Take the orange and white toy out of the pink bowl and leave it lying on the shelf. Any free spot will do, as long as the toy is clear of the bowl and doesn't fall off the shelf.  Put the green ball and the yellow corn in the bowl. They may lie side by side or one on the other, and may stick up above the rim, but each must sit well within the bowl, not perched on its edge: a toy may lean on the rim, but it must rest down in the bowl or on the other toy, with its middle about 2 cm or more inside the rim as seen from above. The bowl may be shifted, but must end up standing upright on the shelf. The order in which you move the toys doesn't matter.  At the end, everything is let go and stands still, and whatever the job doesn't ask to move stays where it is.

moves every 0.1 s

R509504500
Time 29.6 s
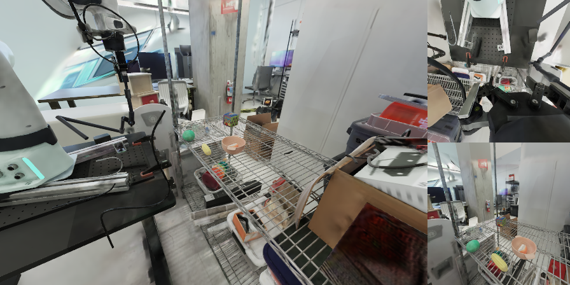C528 R407526420505599490441511580088e335422335

R519508500
R533513500
R544517499501500501500
R548518499
R550518501501499501492
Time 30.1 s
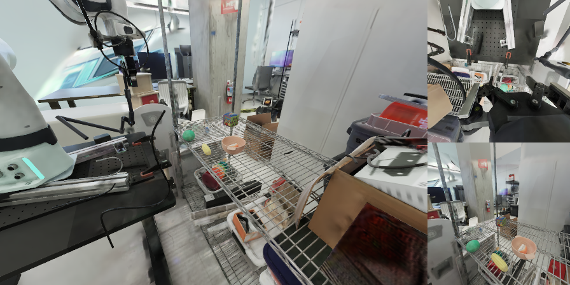C528 R417531418505599491442510581087e341420340

R551518503501498501492
R552517504501498501495
R553518504
R554518504
R555519504501498501500
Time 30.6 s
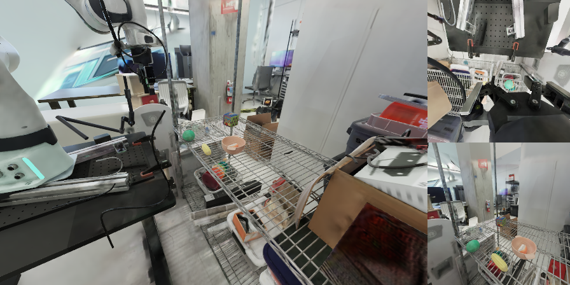C528 R433537418505600493442509581080e353417350

R555519504501498501494
R555519504501498501494
R555519504
R555520504501498501500
R556520504
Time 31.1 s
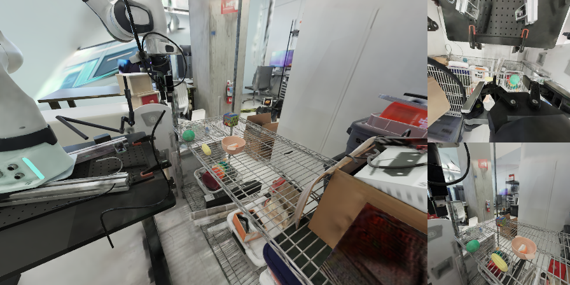C528 R450544418504600494442507581074e369417358

R556520503
R557520503501498501494
R557521503501498501494
R557521503
R557521502
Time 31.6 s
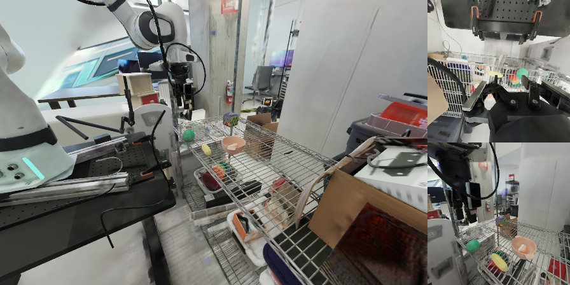C528 R467551418502600495441505581068e385420364

R557521502501498500500
R557521502
R558521502501498500494
R558521502501498500494
R558521502
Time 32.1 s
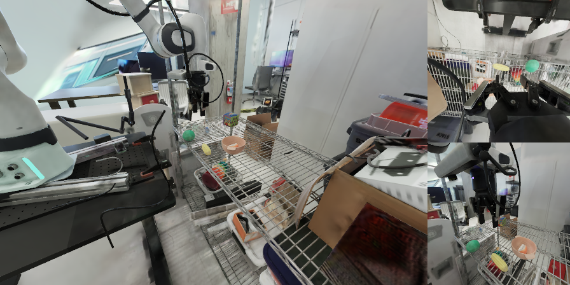C528 R485558418501600497441503581061e399427369

R557521502501498500500
R557522501
R556522501
R556523501501499501495
R555523501501499501495
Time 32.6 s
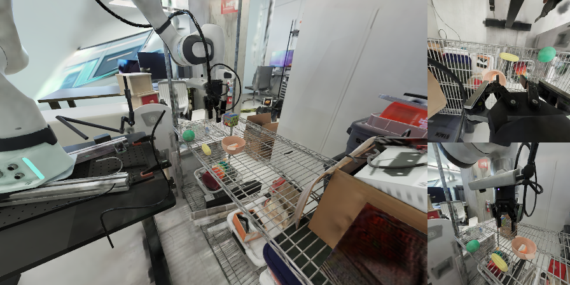C528 R503566418502600498441503581058e412437372

R553524500
R551527500
R547528501501498502500
R542527501501498503500
R533522501501499503500
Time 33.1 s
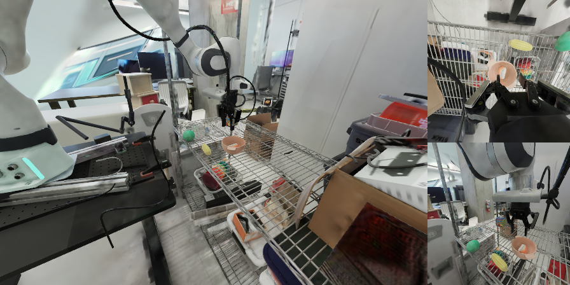C528 R518575418502600499441502581056e424448374

R526520502
R519517502
R515515503
R512513502
R511511501
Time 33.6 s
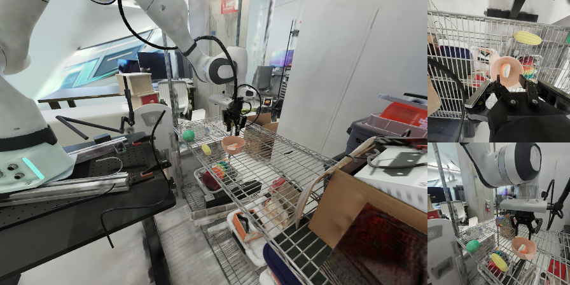C528 R523582419501600500441501581056e429456375

R509508500
R507508499
R505508499
R504509499
R504507499
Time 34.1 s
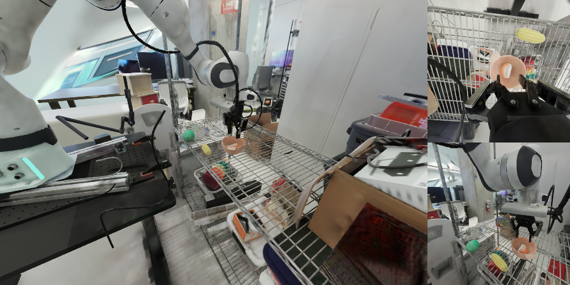C528 R524585419501600500441501581056e430459375

R504504499
R505501499
R504500499
R504499499
R504500499
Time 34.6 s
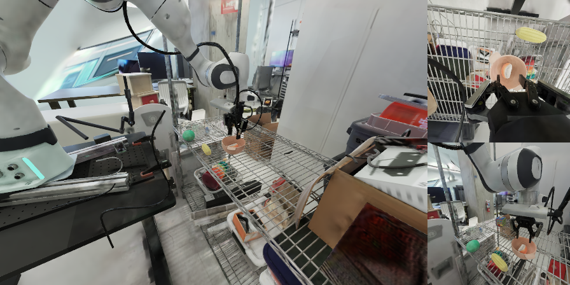C528 R525586419501600500441501581056e431460375

R503500498
R502500499
hold
hold
hold
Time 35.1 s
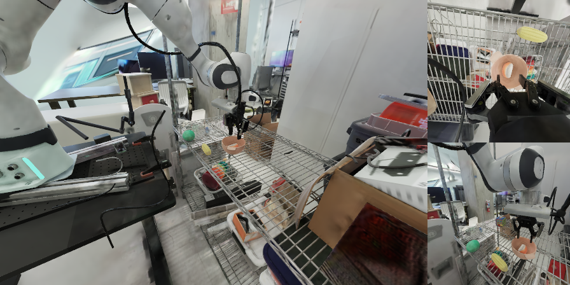C528 R526586418500600500440500580056e431461375

hold
hold
R499508500500505500500
R499515500500510500500
R499525500500513500500
R501529501499514499500
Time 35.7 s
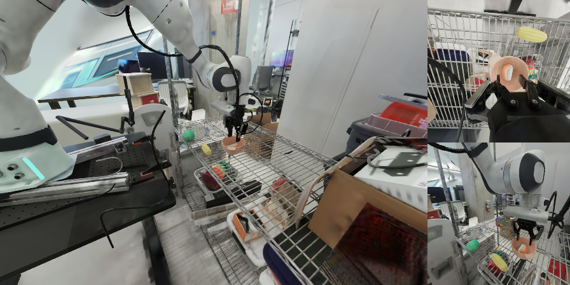C528 R524589418497600500446498584056e432463376

R503527503499512498500
R505524504499509497500
R506519504500506496500
R507515504500505496500
R507512503500504496500
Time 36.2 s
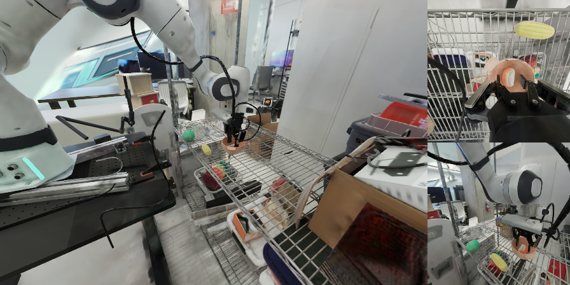C528 R524597418497600500451499587056e434468377

R506510503500504497500
R506510503500503497500
R505510503500503497500
R505510503500503497500
R505509503500503497500
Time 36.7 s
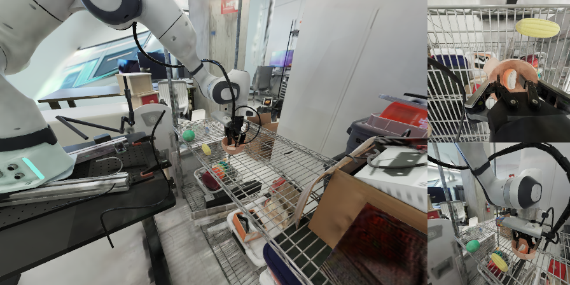C528 R524601418497600500451499587056e435470378

R505506503500503496500
R506504503500503496500
R505502503500503496500
R505501502500503497500
R504501502500503497460
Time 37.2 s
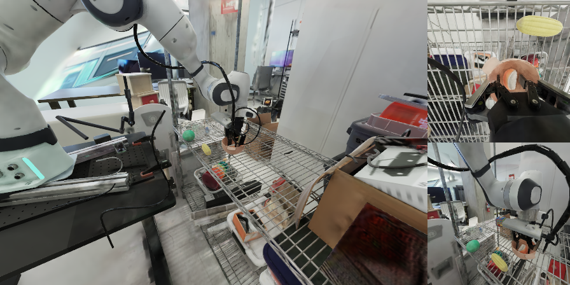C528 R524602418497600500451499587054e435471378

R504501502500503497460
R503501502500503497460
R501502501499502498460
R499501500499501499465
R498501498499500500473
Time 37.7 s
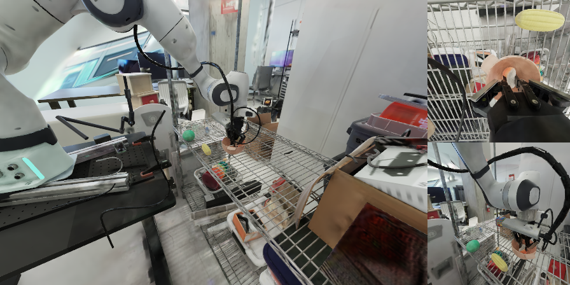C528 R526602419500600500454500589026e434471379

R498501498500500500474
R498501498500500500474
R498501498
R498501498
R498501498
R498501498
R498501498
R498501498
R498501498
R498501498
R498501498
R498501498
R498501498
R498501498
R498491498
R498481498
R497461498
R497442499
R486432508
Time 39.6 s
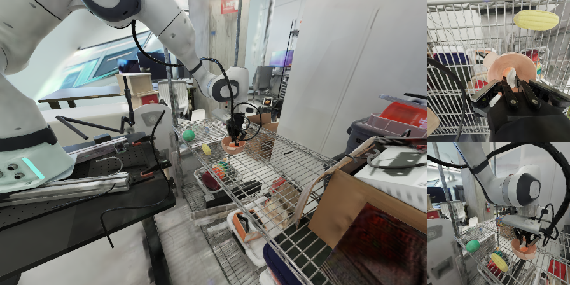C528 R527595420502600501454500589026e433467379

R474429517
R461446527499499503490
R454464534499499504490
R452480534499499504490
R454492532498500503490
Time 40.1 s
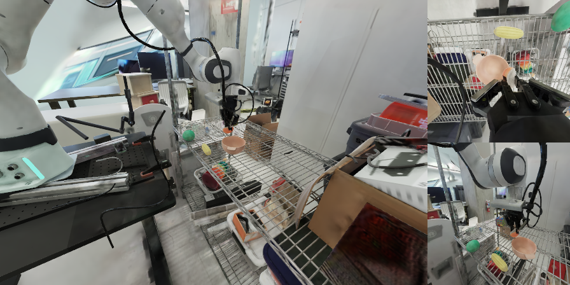C528 R517581431502600501454500589026e426456381

R457496531
R462497530
R470508525
R478518519
R485523512
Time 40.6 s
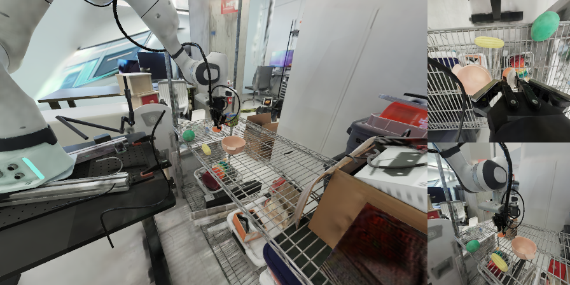C528 R504586441500600500454500589026e423455386

R493527506
R499527504
R502523503
R504516503
R506511504
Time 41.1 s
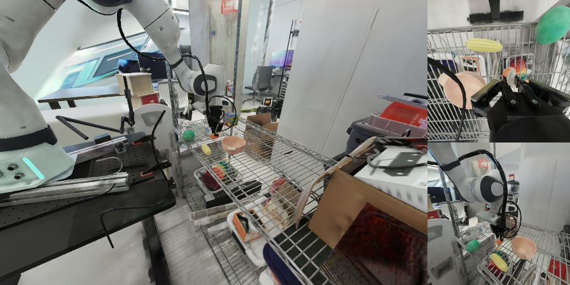C528 R501596442499600500454500589026e424459388

R507508504
R508507505
R508506505
R509506505
R509507505
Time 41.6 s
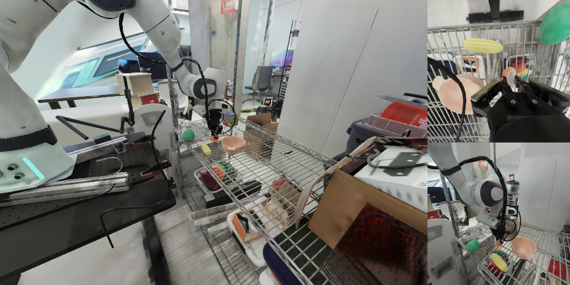C528 R501600441499600500454500589026e425461388

R509507505
R509504505
R509501505
R509499505
R509497505
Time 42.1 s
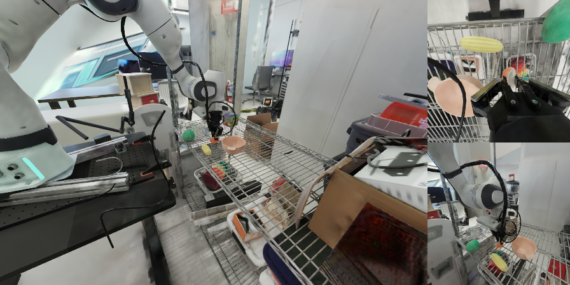C528 R502602442500600500454500589026e426463389

R507497504500499500530
R504499502500499500530
R500500500500500501530
R498501499499500501522
R497500499499500502514
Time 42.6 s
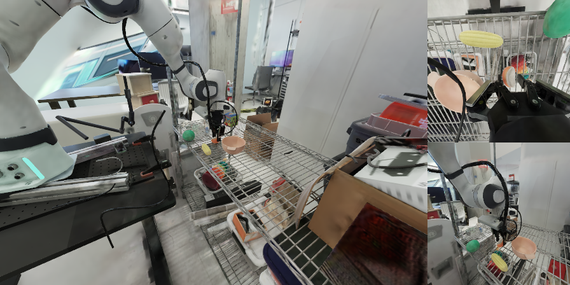C528 R504601443501600500454500589053e426464389

R497499499500500501505
R498499500
hold
hold
hold
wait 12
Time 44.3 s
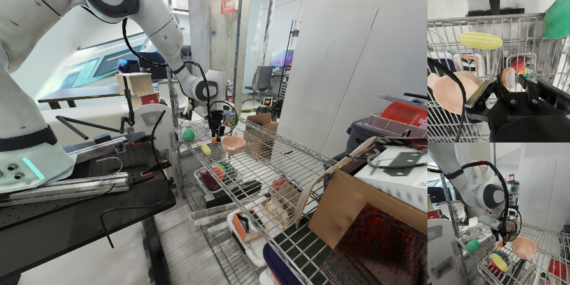C528 R503602443500600500454500589056e426464389

R500488500
R500478500
R500470500500497500500
R499465499499494501500
R497467497499487501500
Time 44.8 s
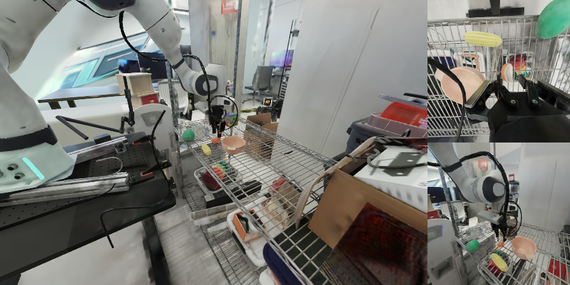C528 R504594444501600501452500588056e425460388

R496471496499480501500
R495479493498475501500
R495485491498473501500
R494490489498472501500
R494492487498471501500
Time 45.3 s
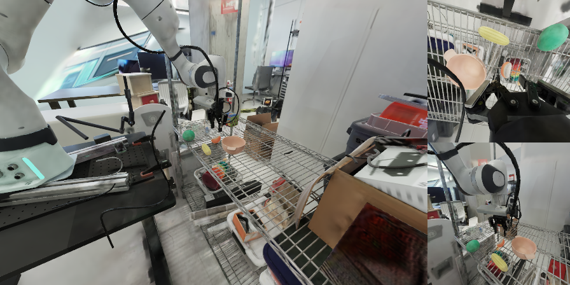C528 R503587443501600501429500571056e424455384

R492493484498471501500
R492493481498471501500
R490493478498471501500
R489493476499471501500
R488494472499471500500
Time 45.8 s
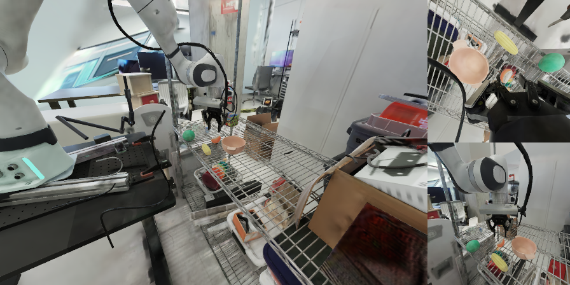C528 R500586437499600500410499543056e424451379

R487495470499471500500
R487496470500471499500
R487497471500471499500
R488498473501471499500
R490499475501471498500
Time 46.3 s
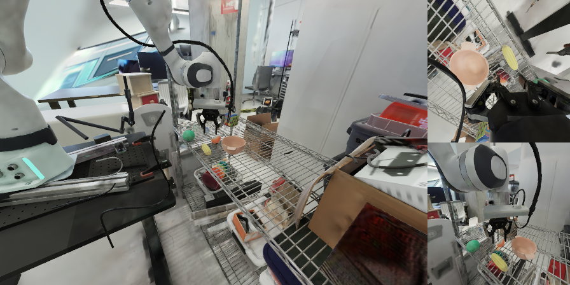C528 R495585426498600500400498510056e422446372

R491500477501471498500
R493502479501471498500
R494503482501471499500
R496505485501471499500
R498507488501478498500
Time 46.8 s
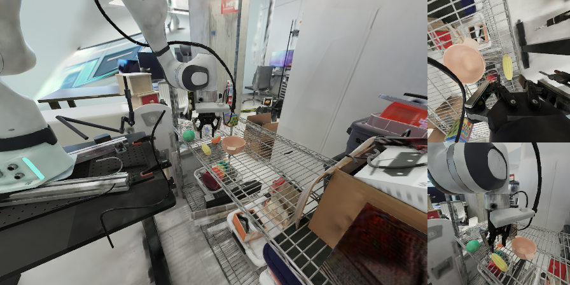C528 R491587419498600500403498476056e422444367

R500508491501484498500
R501509493501490498500
R502508496501492498500
R504509498501495498500
R505510499501496498500
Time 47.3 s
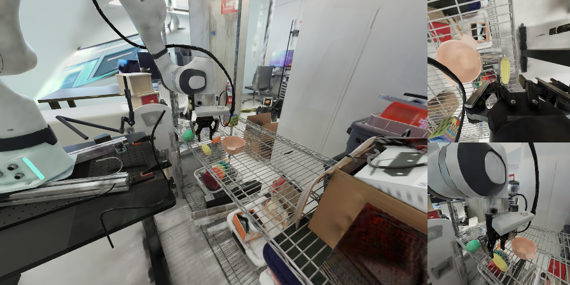C528 R489590417499600499406499466056e423444365

R507512500501497499500
R508512500
R509510500
R510509500
R511507500
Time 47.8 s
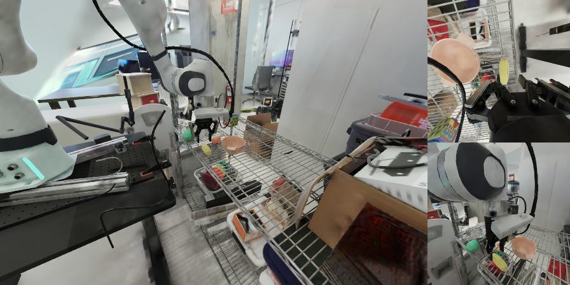C528 R488591416498600500406498465056e423445365

R511506501
R511506501
R511506501
R510505501
R509504501
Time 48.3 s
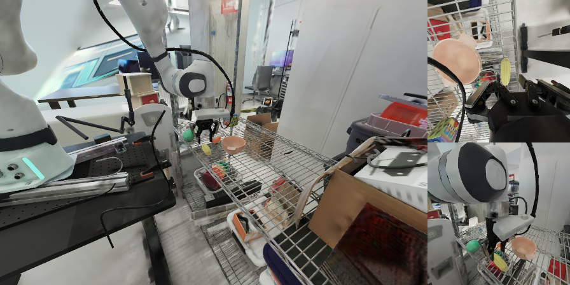C528 R490592416499600500407499464056e424445365

R507503501
R504501502
R501500501
hold
hold
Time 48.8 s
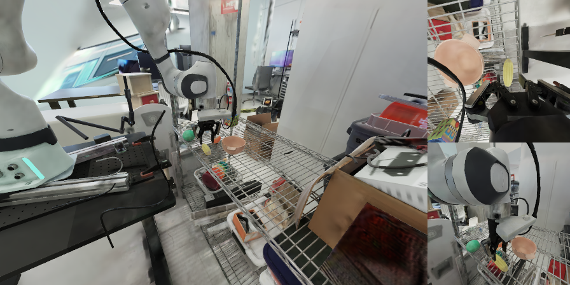C528 R491593417500600501407500464056e425447365

R499499500
R499499500
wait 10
R499506501
R500513502500499500500
R500514502
R500518503
R502520504
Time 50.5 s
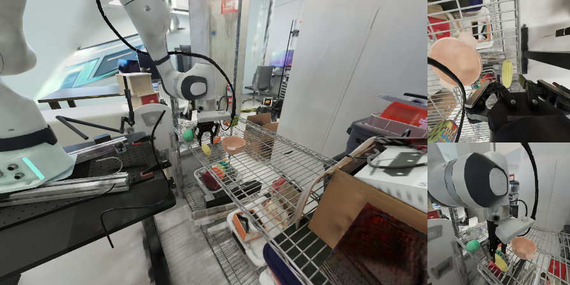C528 R490595416499600499407499463056e425448366

R503520504
R504519504
R504518504
R504517504
R504515504
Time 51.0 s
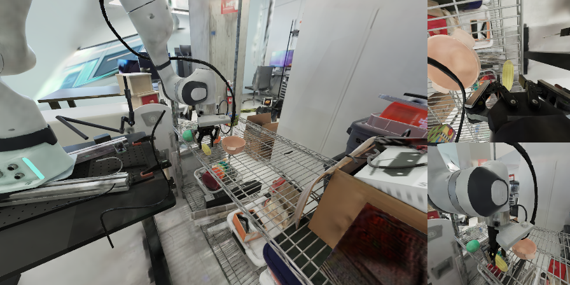C528 R490600416499600499408499462056e427450367

R503514504
R503513504
R503511504
R503509504
R503508504
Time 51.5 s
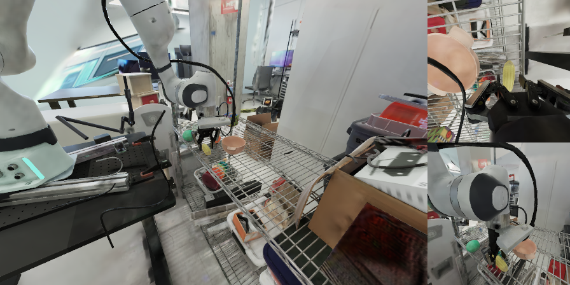C528 R491602416499600500408499462056e428452368

R503507504
R502506503500501499460
R501505502500501499460
R501503502500500500460
R500500501500500500460
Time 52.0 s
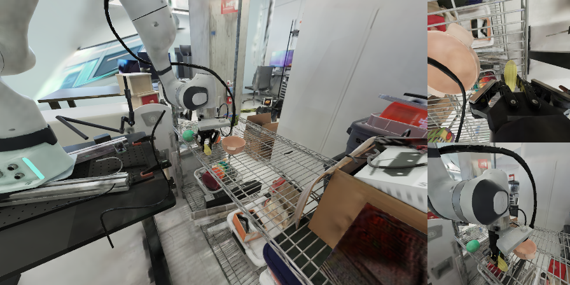C528 R491604417500600500407500462031e429453368

R500499500500500500465
R500498500500500500473
R499499499500500500475
R499499499500500500475
R499499499500500500475
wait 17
R500488500
R500478500
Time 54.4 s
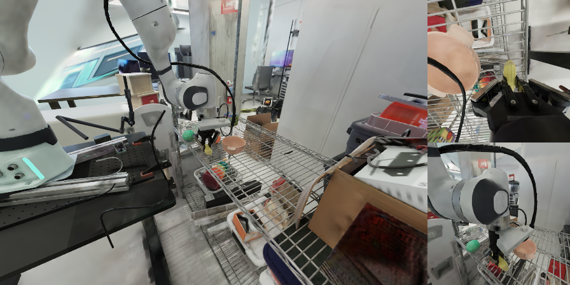C528 R492603417500600500407500462025e428452368

R500460501
R497446501
R505442500
R513443500499500503490
R526461501499499503490
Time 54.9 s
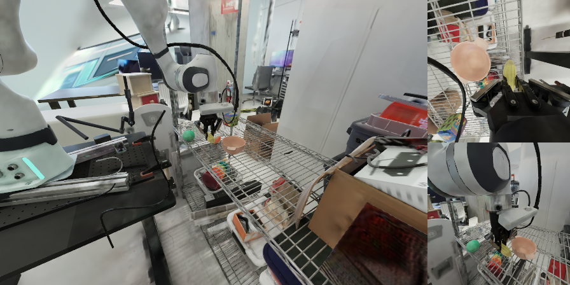C528 R496585417503600500407503464025e423444365

R536480503500498504490
R544495507501498504490
R534505509501498505490
R538511511502498505490
R540513512502498505490
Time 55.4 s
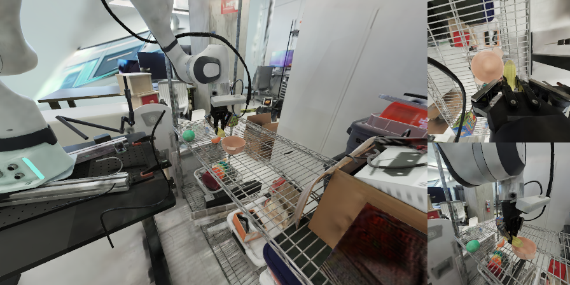C528 R508580416504600498407503464025e425446364

R543513512502498505490
R538512511502498505490
R533512510502498505490
R528511510502498504490
R525510510501498504490
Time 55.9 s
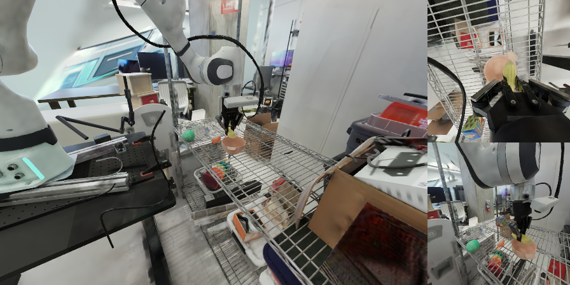C528 R520581417504600499407503464025e430454365

R521509510501498504490
R518509510501497504490
R514509510501497504490
R512509509501497504490
R512509508501498504490
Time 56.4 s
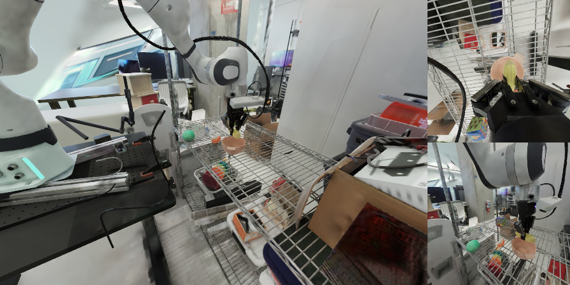C528 R525581418504600499407503464025e433458365

R512509508501498504490
R510508508501498504490
R507508508501497504490
R504508508501497504490
R502508507501497504490
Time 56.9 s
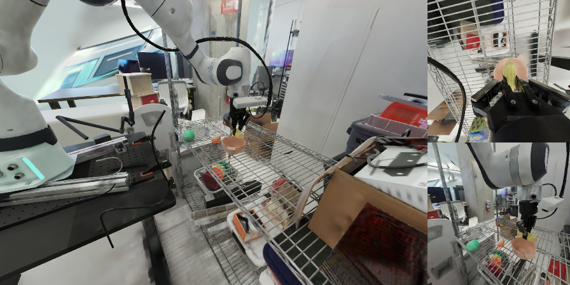C528 R528581418504600499407503464025e434461366

R501508507501498504490
R500508506501498504490
R502506506501498503490
R504503504
R505500502
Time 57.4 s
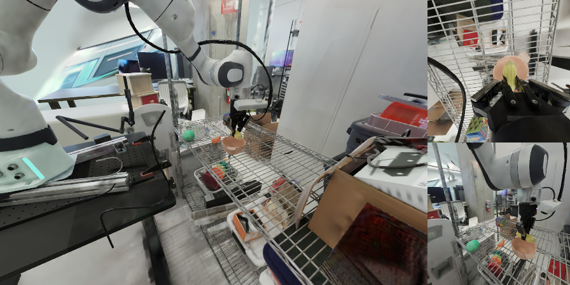C528 R528584420500600500407500462025e435463367

R504498500
R502498499
hold
R498499499
R498500499
R498500499
R498500499
R498500499
R498500499
R498500499
R498500499
R498500499
R498499500
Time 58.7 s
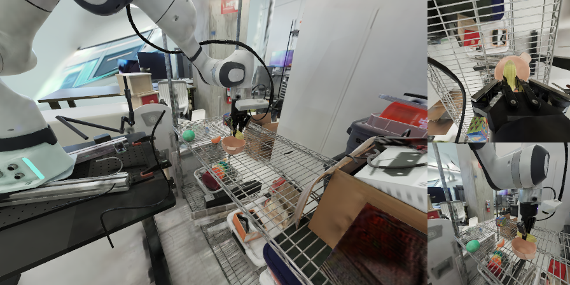C528 R529584420500600500408500462025e435464367

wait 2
R499498500
R500498500
R499507500
R499516501
R499524501
R502529501
R505530502
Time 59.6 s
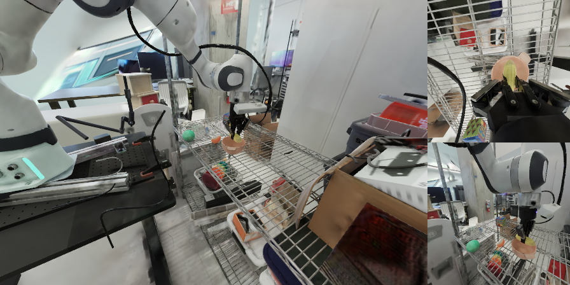C528 R526588419498600500408498462025e436465368

R506525503
R508522504
R509518505
R510516505
R511515505
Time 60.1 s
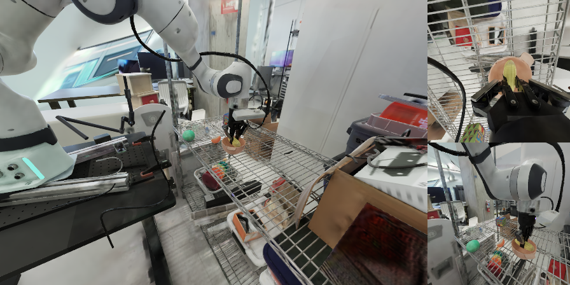C528 R525594419498600500408498462025e437468368

R511516504
R512517504
R512516504
R512514505
R512511505
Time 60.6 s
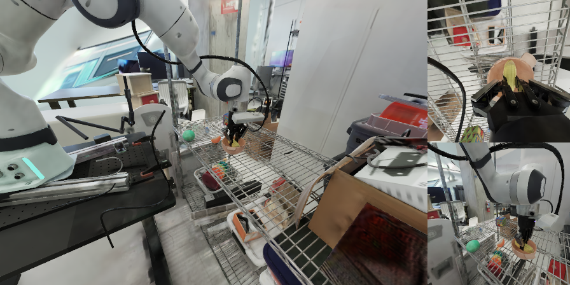C528 R525597419497600500408498462025e438470368

R513508505500500497520
R513507504500500497520
R513507504500500497520
R512507504500500497513
R510508504
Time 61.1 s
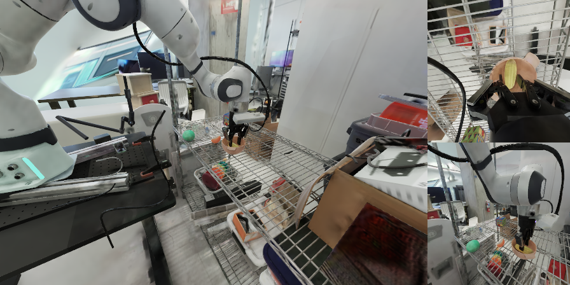C528 R527598419499600501408499462045e438471368

R507506503
R504504502
R502501500
hold
R500497499
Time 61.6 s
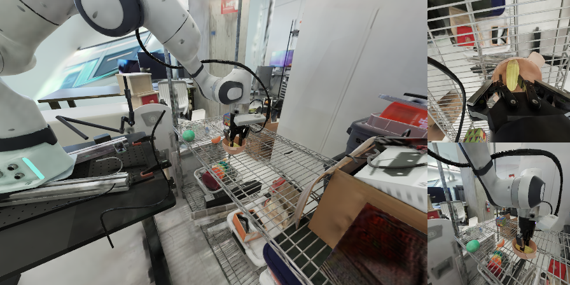C528 R528599420500600501408500462045e439474369

R499498499
R498498499
R498499499
R498499499
R498499499
R498499499
R498499499
R498499499
R498499499
R498499499
R498499499
R498499499
R498499499
R498499499
R498498499
R498498499
R499498499
hold
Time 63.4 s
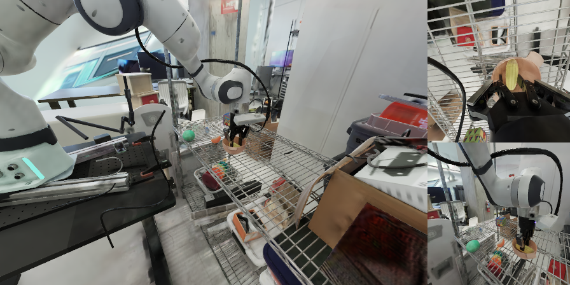C528 R528599420500600500408500462045e438473369

hold
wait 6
R500490501
R500479501
R494464503
R487452505
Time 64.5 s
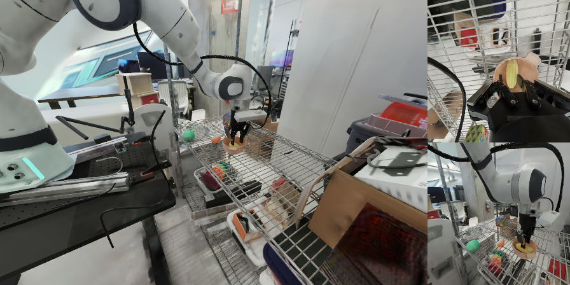C528 R529594420502600500408502462045e437470369

R471459510500500502509
R458471515500500503509
R448484517500501503506
R457494514
R458497515501501501507
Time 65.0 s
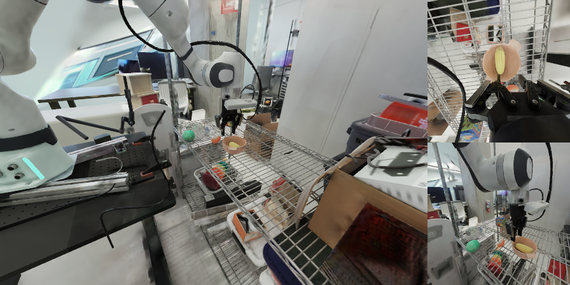C528 R517585425500600499407499462056e432458369

R459498517501500500507
R456498520501500500505
R465497517
R464496518501500499508
R463495518502500499508
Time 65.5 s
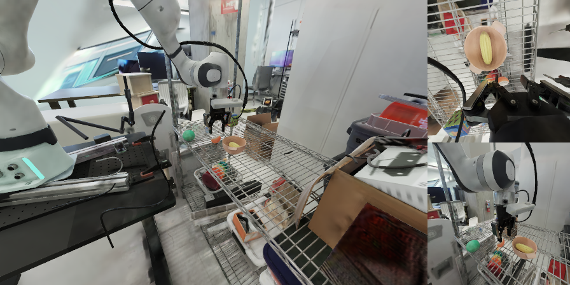C528 R503585430499600499407498462067e427452371

R459496520502500498505
R467496516
R466495517501500498507
R464495518501500499507
R460495521501500499507
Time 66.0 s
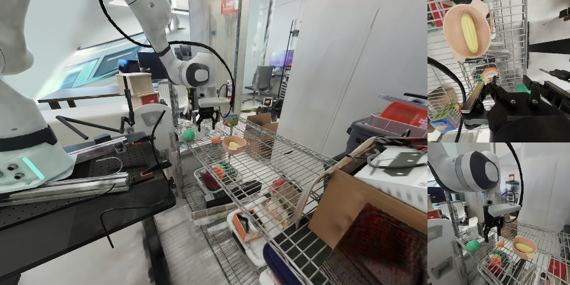C528 R489586436498600499407498463075e422447373

R469495518
R468496519501499498505
R468496519501499498505
R467496519
R471496518
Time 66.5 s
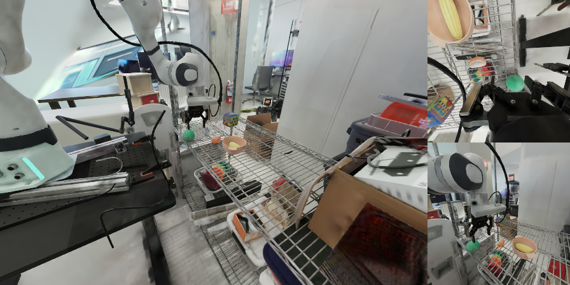C528 R475586441498600499407498463081e418443375

R476497516501500498506
R481498514501500498506
R485500513
R488500512
R491500512
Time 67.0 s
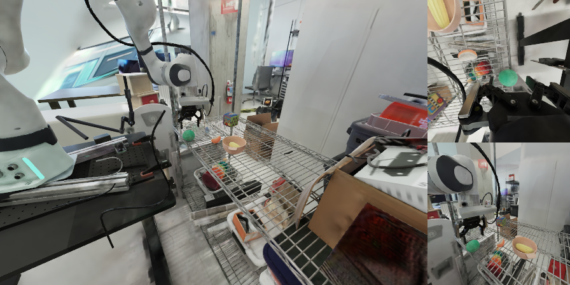C528 R467587444498600499407498463088e415441377

R494499511
R496500511
R498502510502499498500
R499504509
R501504509
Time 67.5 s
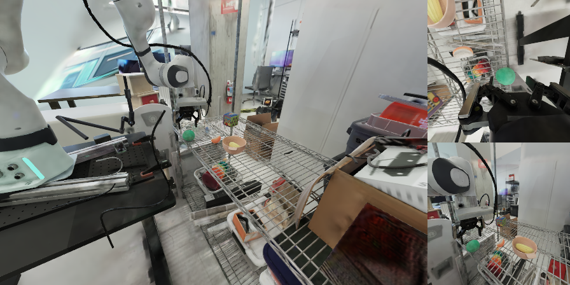C528 R464588445498600499407498463088e415441378

R503503508
R504501509
R505501509
R505501509
R505501509
R504501508
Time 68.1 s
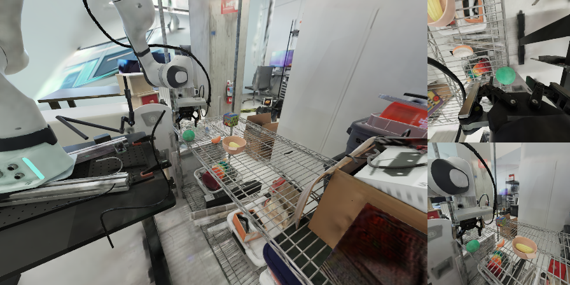C528 R464588446499600500407499462088e415441378

R504501506
R504502504
R504502503
R503502502
R502502502
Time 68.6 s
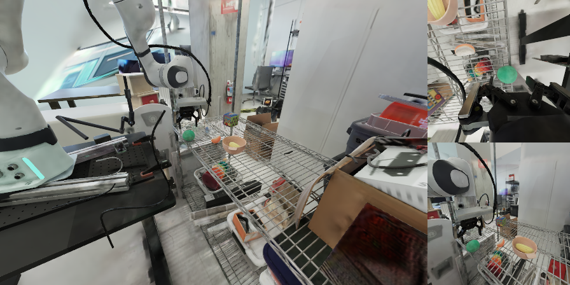C528 R465588447500600500407500462088e415442379

hold
hold
hold
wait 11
R498507503
R497513506
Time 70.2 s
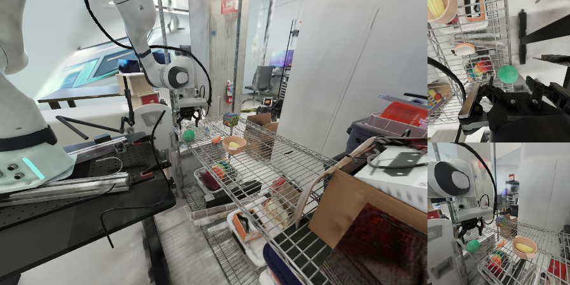C528 R465589447500600500408500462088e416443379

R497514506
R499519505
R502520504
R504520503
R505518503
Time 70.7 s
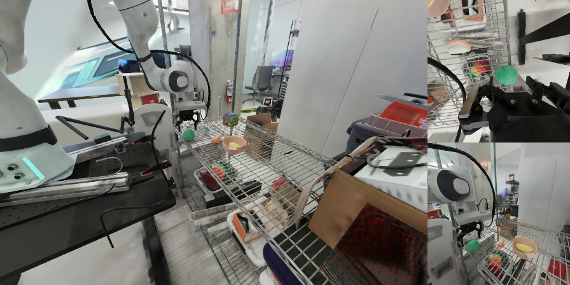C528 R463593448499600499408499461088e417445381

R505516503
R505515503
R505515503
R504512503
R504511504
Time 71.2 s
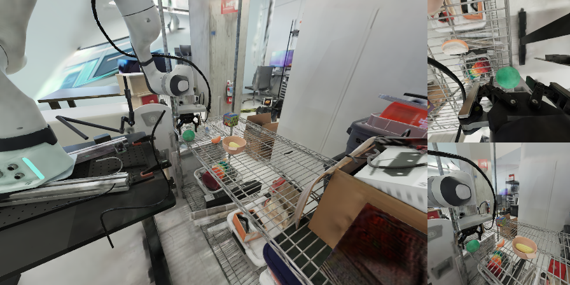C528 R463597448499600499408498461088e419448383

R504510504
R504508503
R504507503
R503506502501501499460
R503505502501501499460
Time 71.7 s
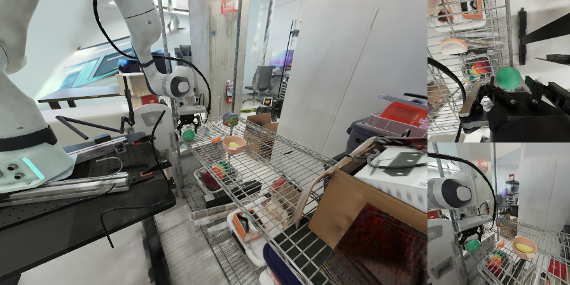C528 R464598448499600499408498462080e419449383

R503505502501501499460
R503505502501501499460
R503504502501501499460
R502504502501500499460
R501503501501500499460
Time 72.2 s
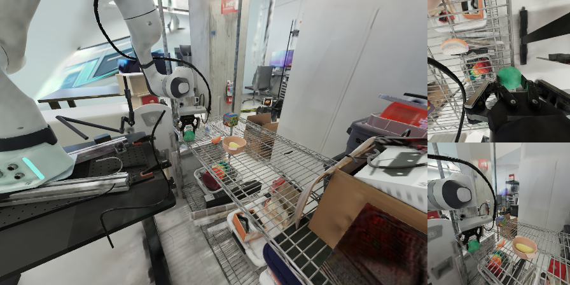C528 R464599449500600500407500462058e419449384

R501502501500500500460
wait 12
R499491499
R499482499
R499464499
R497447498
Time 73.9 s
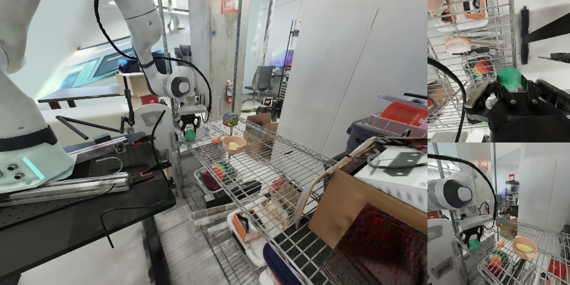C528 R466597450501600501407501463058e419448383

R501435493
R505429487
R515444477
R522461469
R526477466499498502490
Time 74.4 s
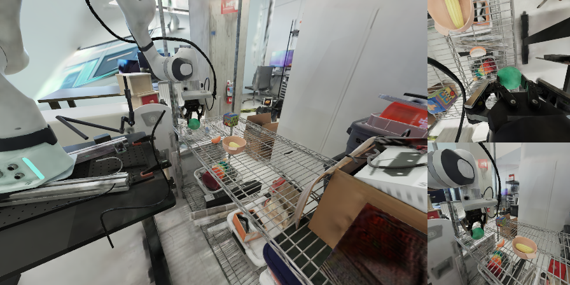C528 R473580447502600500407502464058e414440377

R529488467500498503490
R532492470500498503490
R534493474500497503490
R536495476500497503490
R537496477500497503490
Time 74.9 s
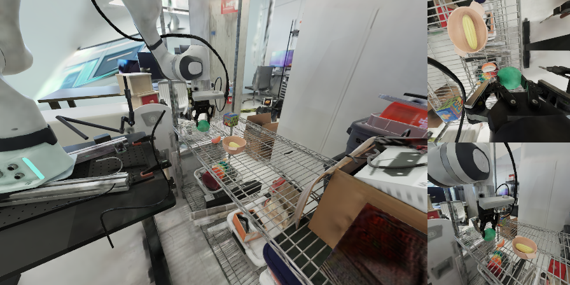C528 R487579436503600500407502464058e418442372

R537497478500498503490
R538497477500498503490
R539497478501498503490
R538496478501497503490
R539496478501497503490
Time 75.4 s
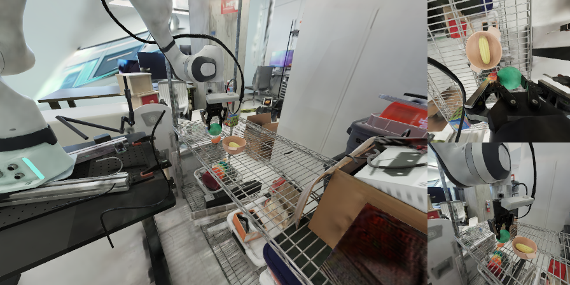C528 R503580427503600499407502464058e424447369

R536496480501497503490
R532496483501498503490
R523496489501498503490
R519495491501498503490
R515495493501497503490
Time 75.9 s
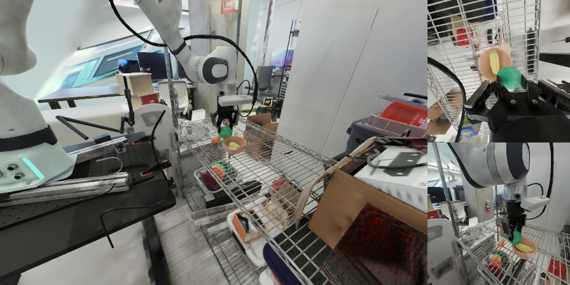C528 R514581421503600499407502464058e428452367

R513494494502497503490
R511494494502497503490
R509493494502498503490
R506493495501498503490
R505493496501498503490
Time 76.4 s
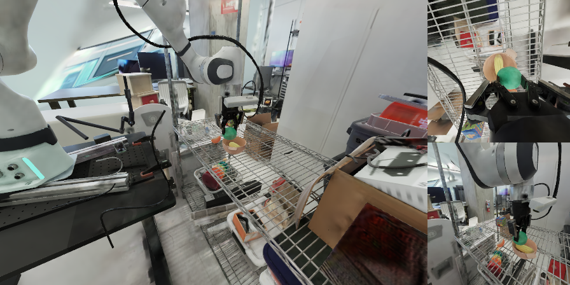C528 R519581418503600499407502464058e430454366

R505493496501498503490
R505493496502497503490
R503493497502497503490
R501493498502498503490
R498492499502498503490
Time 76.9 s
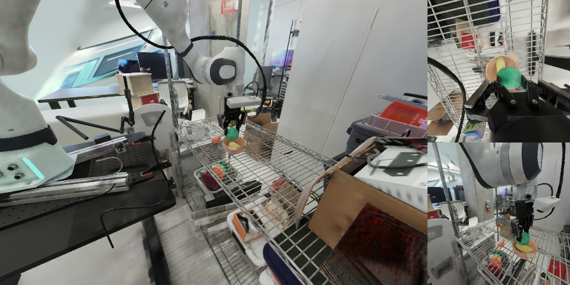C528 R522581417503600499407502464057e431455366

R497492500501498503490
R496492500501498503490
R496492500501498503490
R497492500501498503490
R497493500
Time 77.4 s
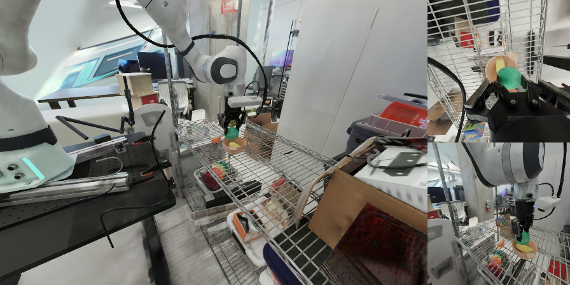C528 R522580417501600499407500463057e431456366

R497495500
R497496500
R497497499
R498498499
R498499498
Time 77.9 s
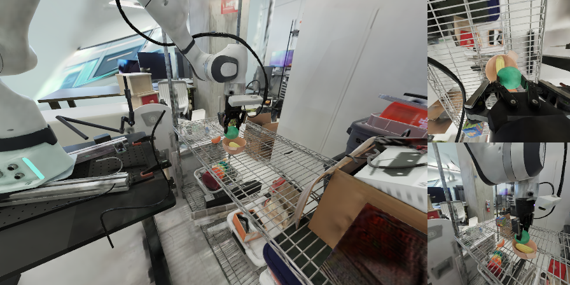C528 R521579418500600500407500462057e431455366

R498499499
R498500499
R498500499
R498500499
R498500499
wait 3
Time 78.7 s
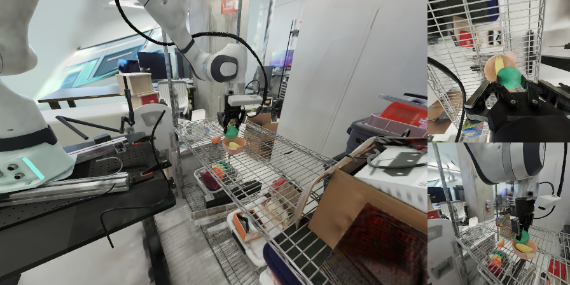C528 R521579417499600500407499462057e431455366

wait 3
R502510500
R503518500
R503521500
R505524501
R507525502
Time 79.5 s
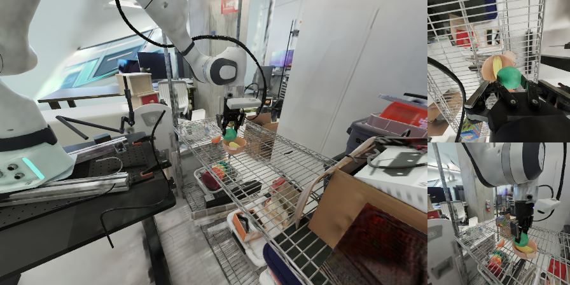C528 R519582417498600499407498462057e431456366

R509523502
R510521502
R510517502
R511516502
R511516502500500497490
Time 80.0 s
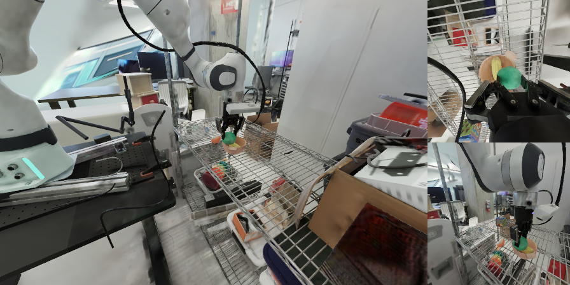C528 R518587417497600500407497463057e433458366

R512517502500500497490
R512516502500500497490
R511514502500499497524
R512511502499499497524
R511510502499499497524
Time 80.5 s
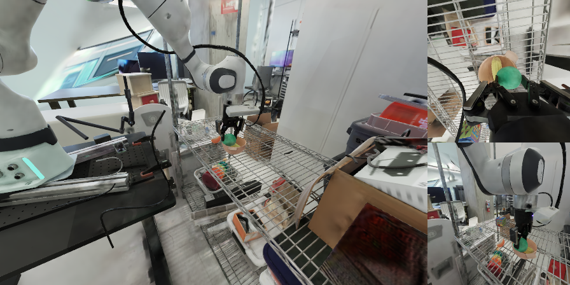C528 R518589417497600501407498463068e433459366

R512509502499499497518
R512509502499499497509
R511508502
R508507502
R505504502
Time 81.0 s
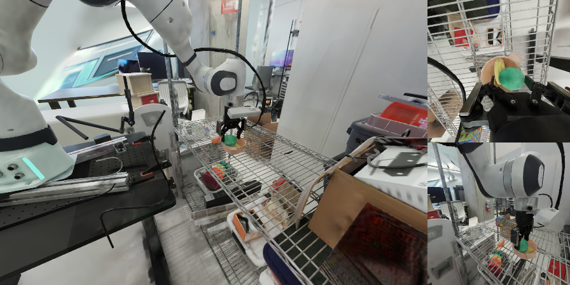C528 R521591417500600500408500462082e434461367

R503501502
hold
R500497500
R499498499
R498498498
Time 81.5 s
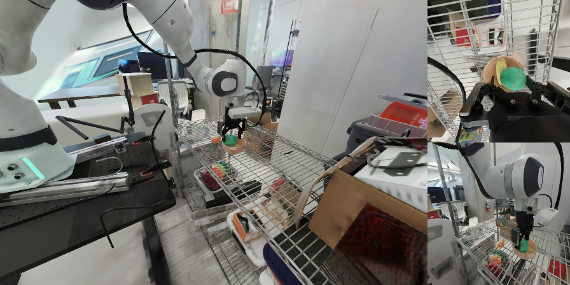C528 R522591418500600500408500461082e434462367

R497499498
R497499498
R497499499
R497499499
R497499499
R497499499
R497499499
R497499499
R497499499
R497498499
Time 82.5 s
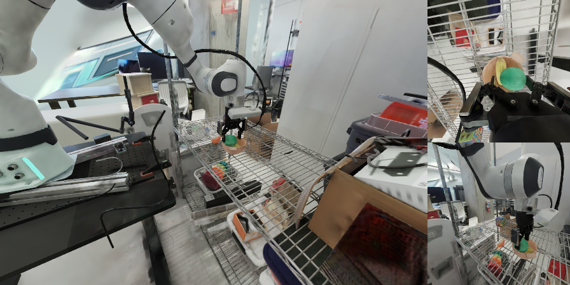C528 R522591417500600500407500462082e434462367

R498498499
R499498499
R499498499
R499498499
hold
hold
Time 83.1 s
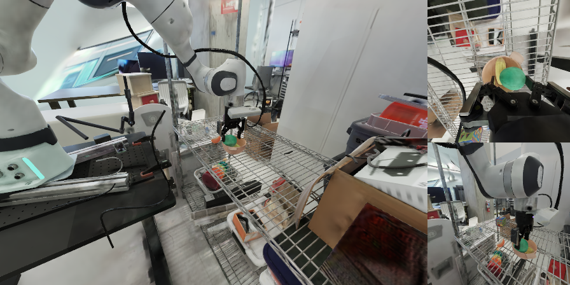C528 R521591417500600500408500462082e434461367

hold
R500490499
R500480499
R500461500
R499446501
R497441502501500501506
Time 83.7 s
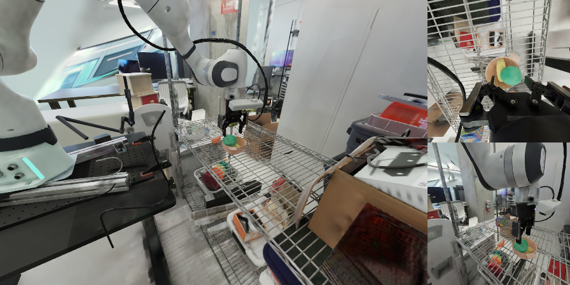C528 R523581416501600498407500462083e432457366

R496443503502500501506
R494458503502500501505
R494472503503500502500
R494487504503500502500
R495497504503499502500
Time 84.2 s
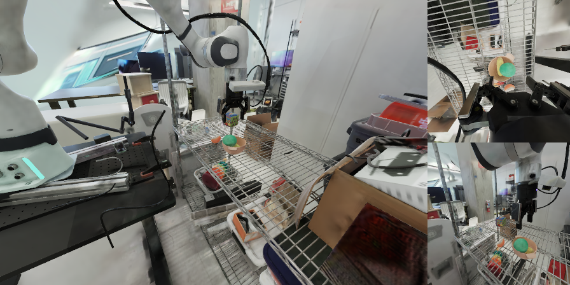C528 R522566416502600497407500463088e427449365

R497501505503499502500
R497502506503499502500
R499501506503499502500
R499501506503499502500
R500500505503499501500
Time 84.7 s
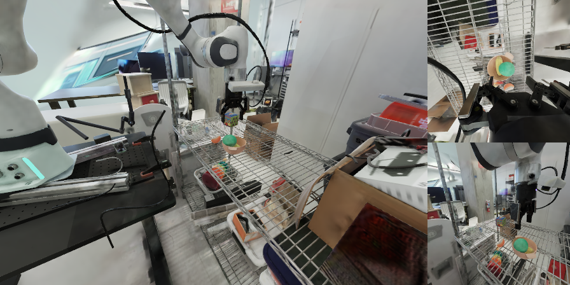C528 R521566416500600498407500463088e427449365

R501501504
R502501502
R502501502
R502501502
R502501502
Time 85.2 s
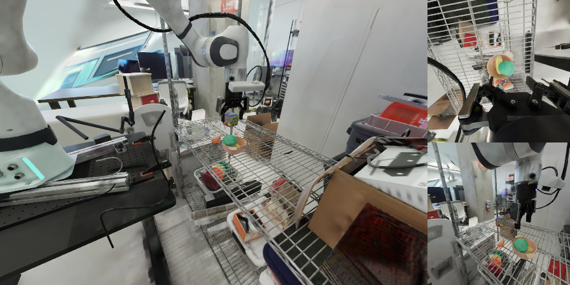C528 R521566417500600500407500462088e427449364

R502501502
R502501501
R502501501
R502501501
R502501501
R502501501
R503501501
R503501501
R502501501
R502501500
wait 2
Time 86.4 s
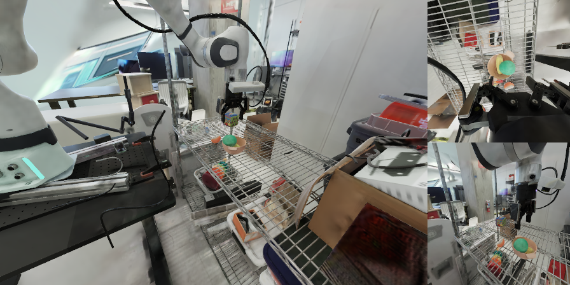C528 R521567417500600500407500462088e427449364

hold
hold
hold
hold
hold
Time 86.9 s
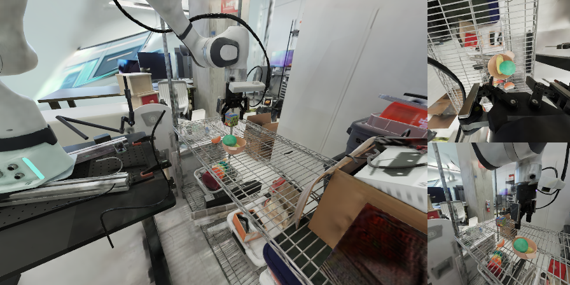C528 R521567417500600500407500462088e427449364

hold
hold
hold
hold
hold
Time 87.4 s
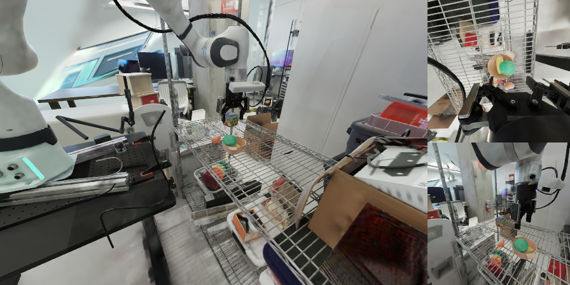C528 R521567417500600500407500462088e427449364

done
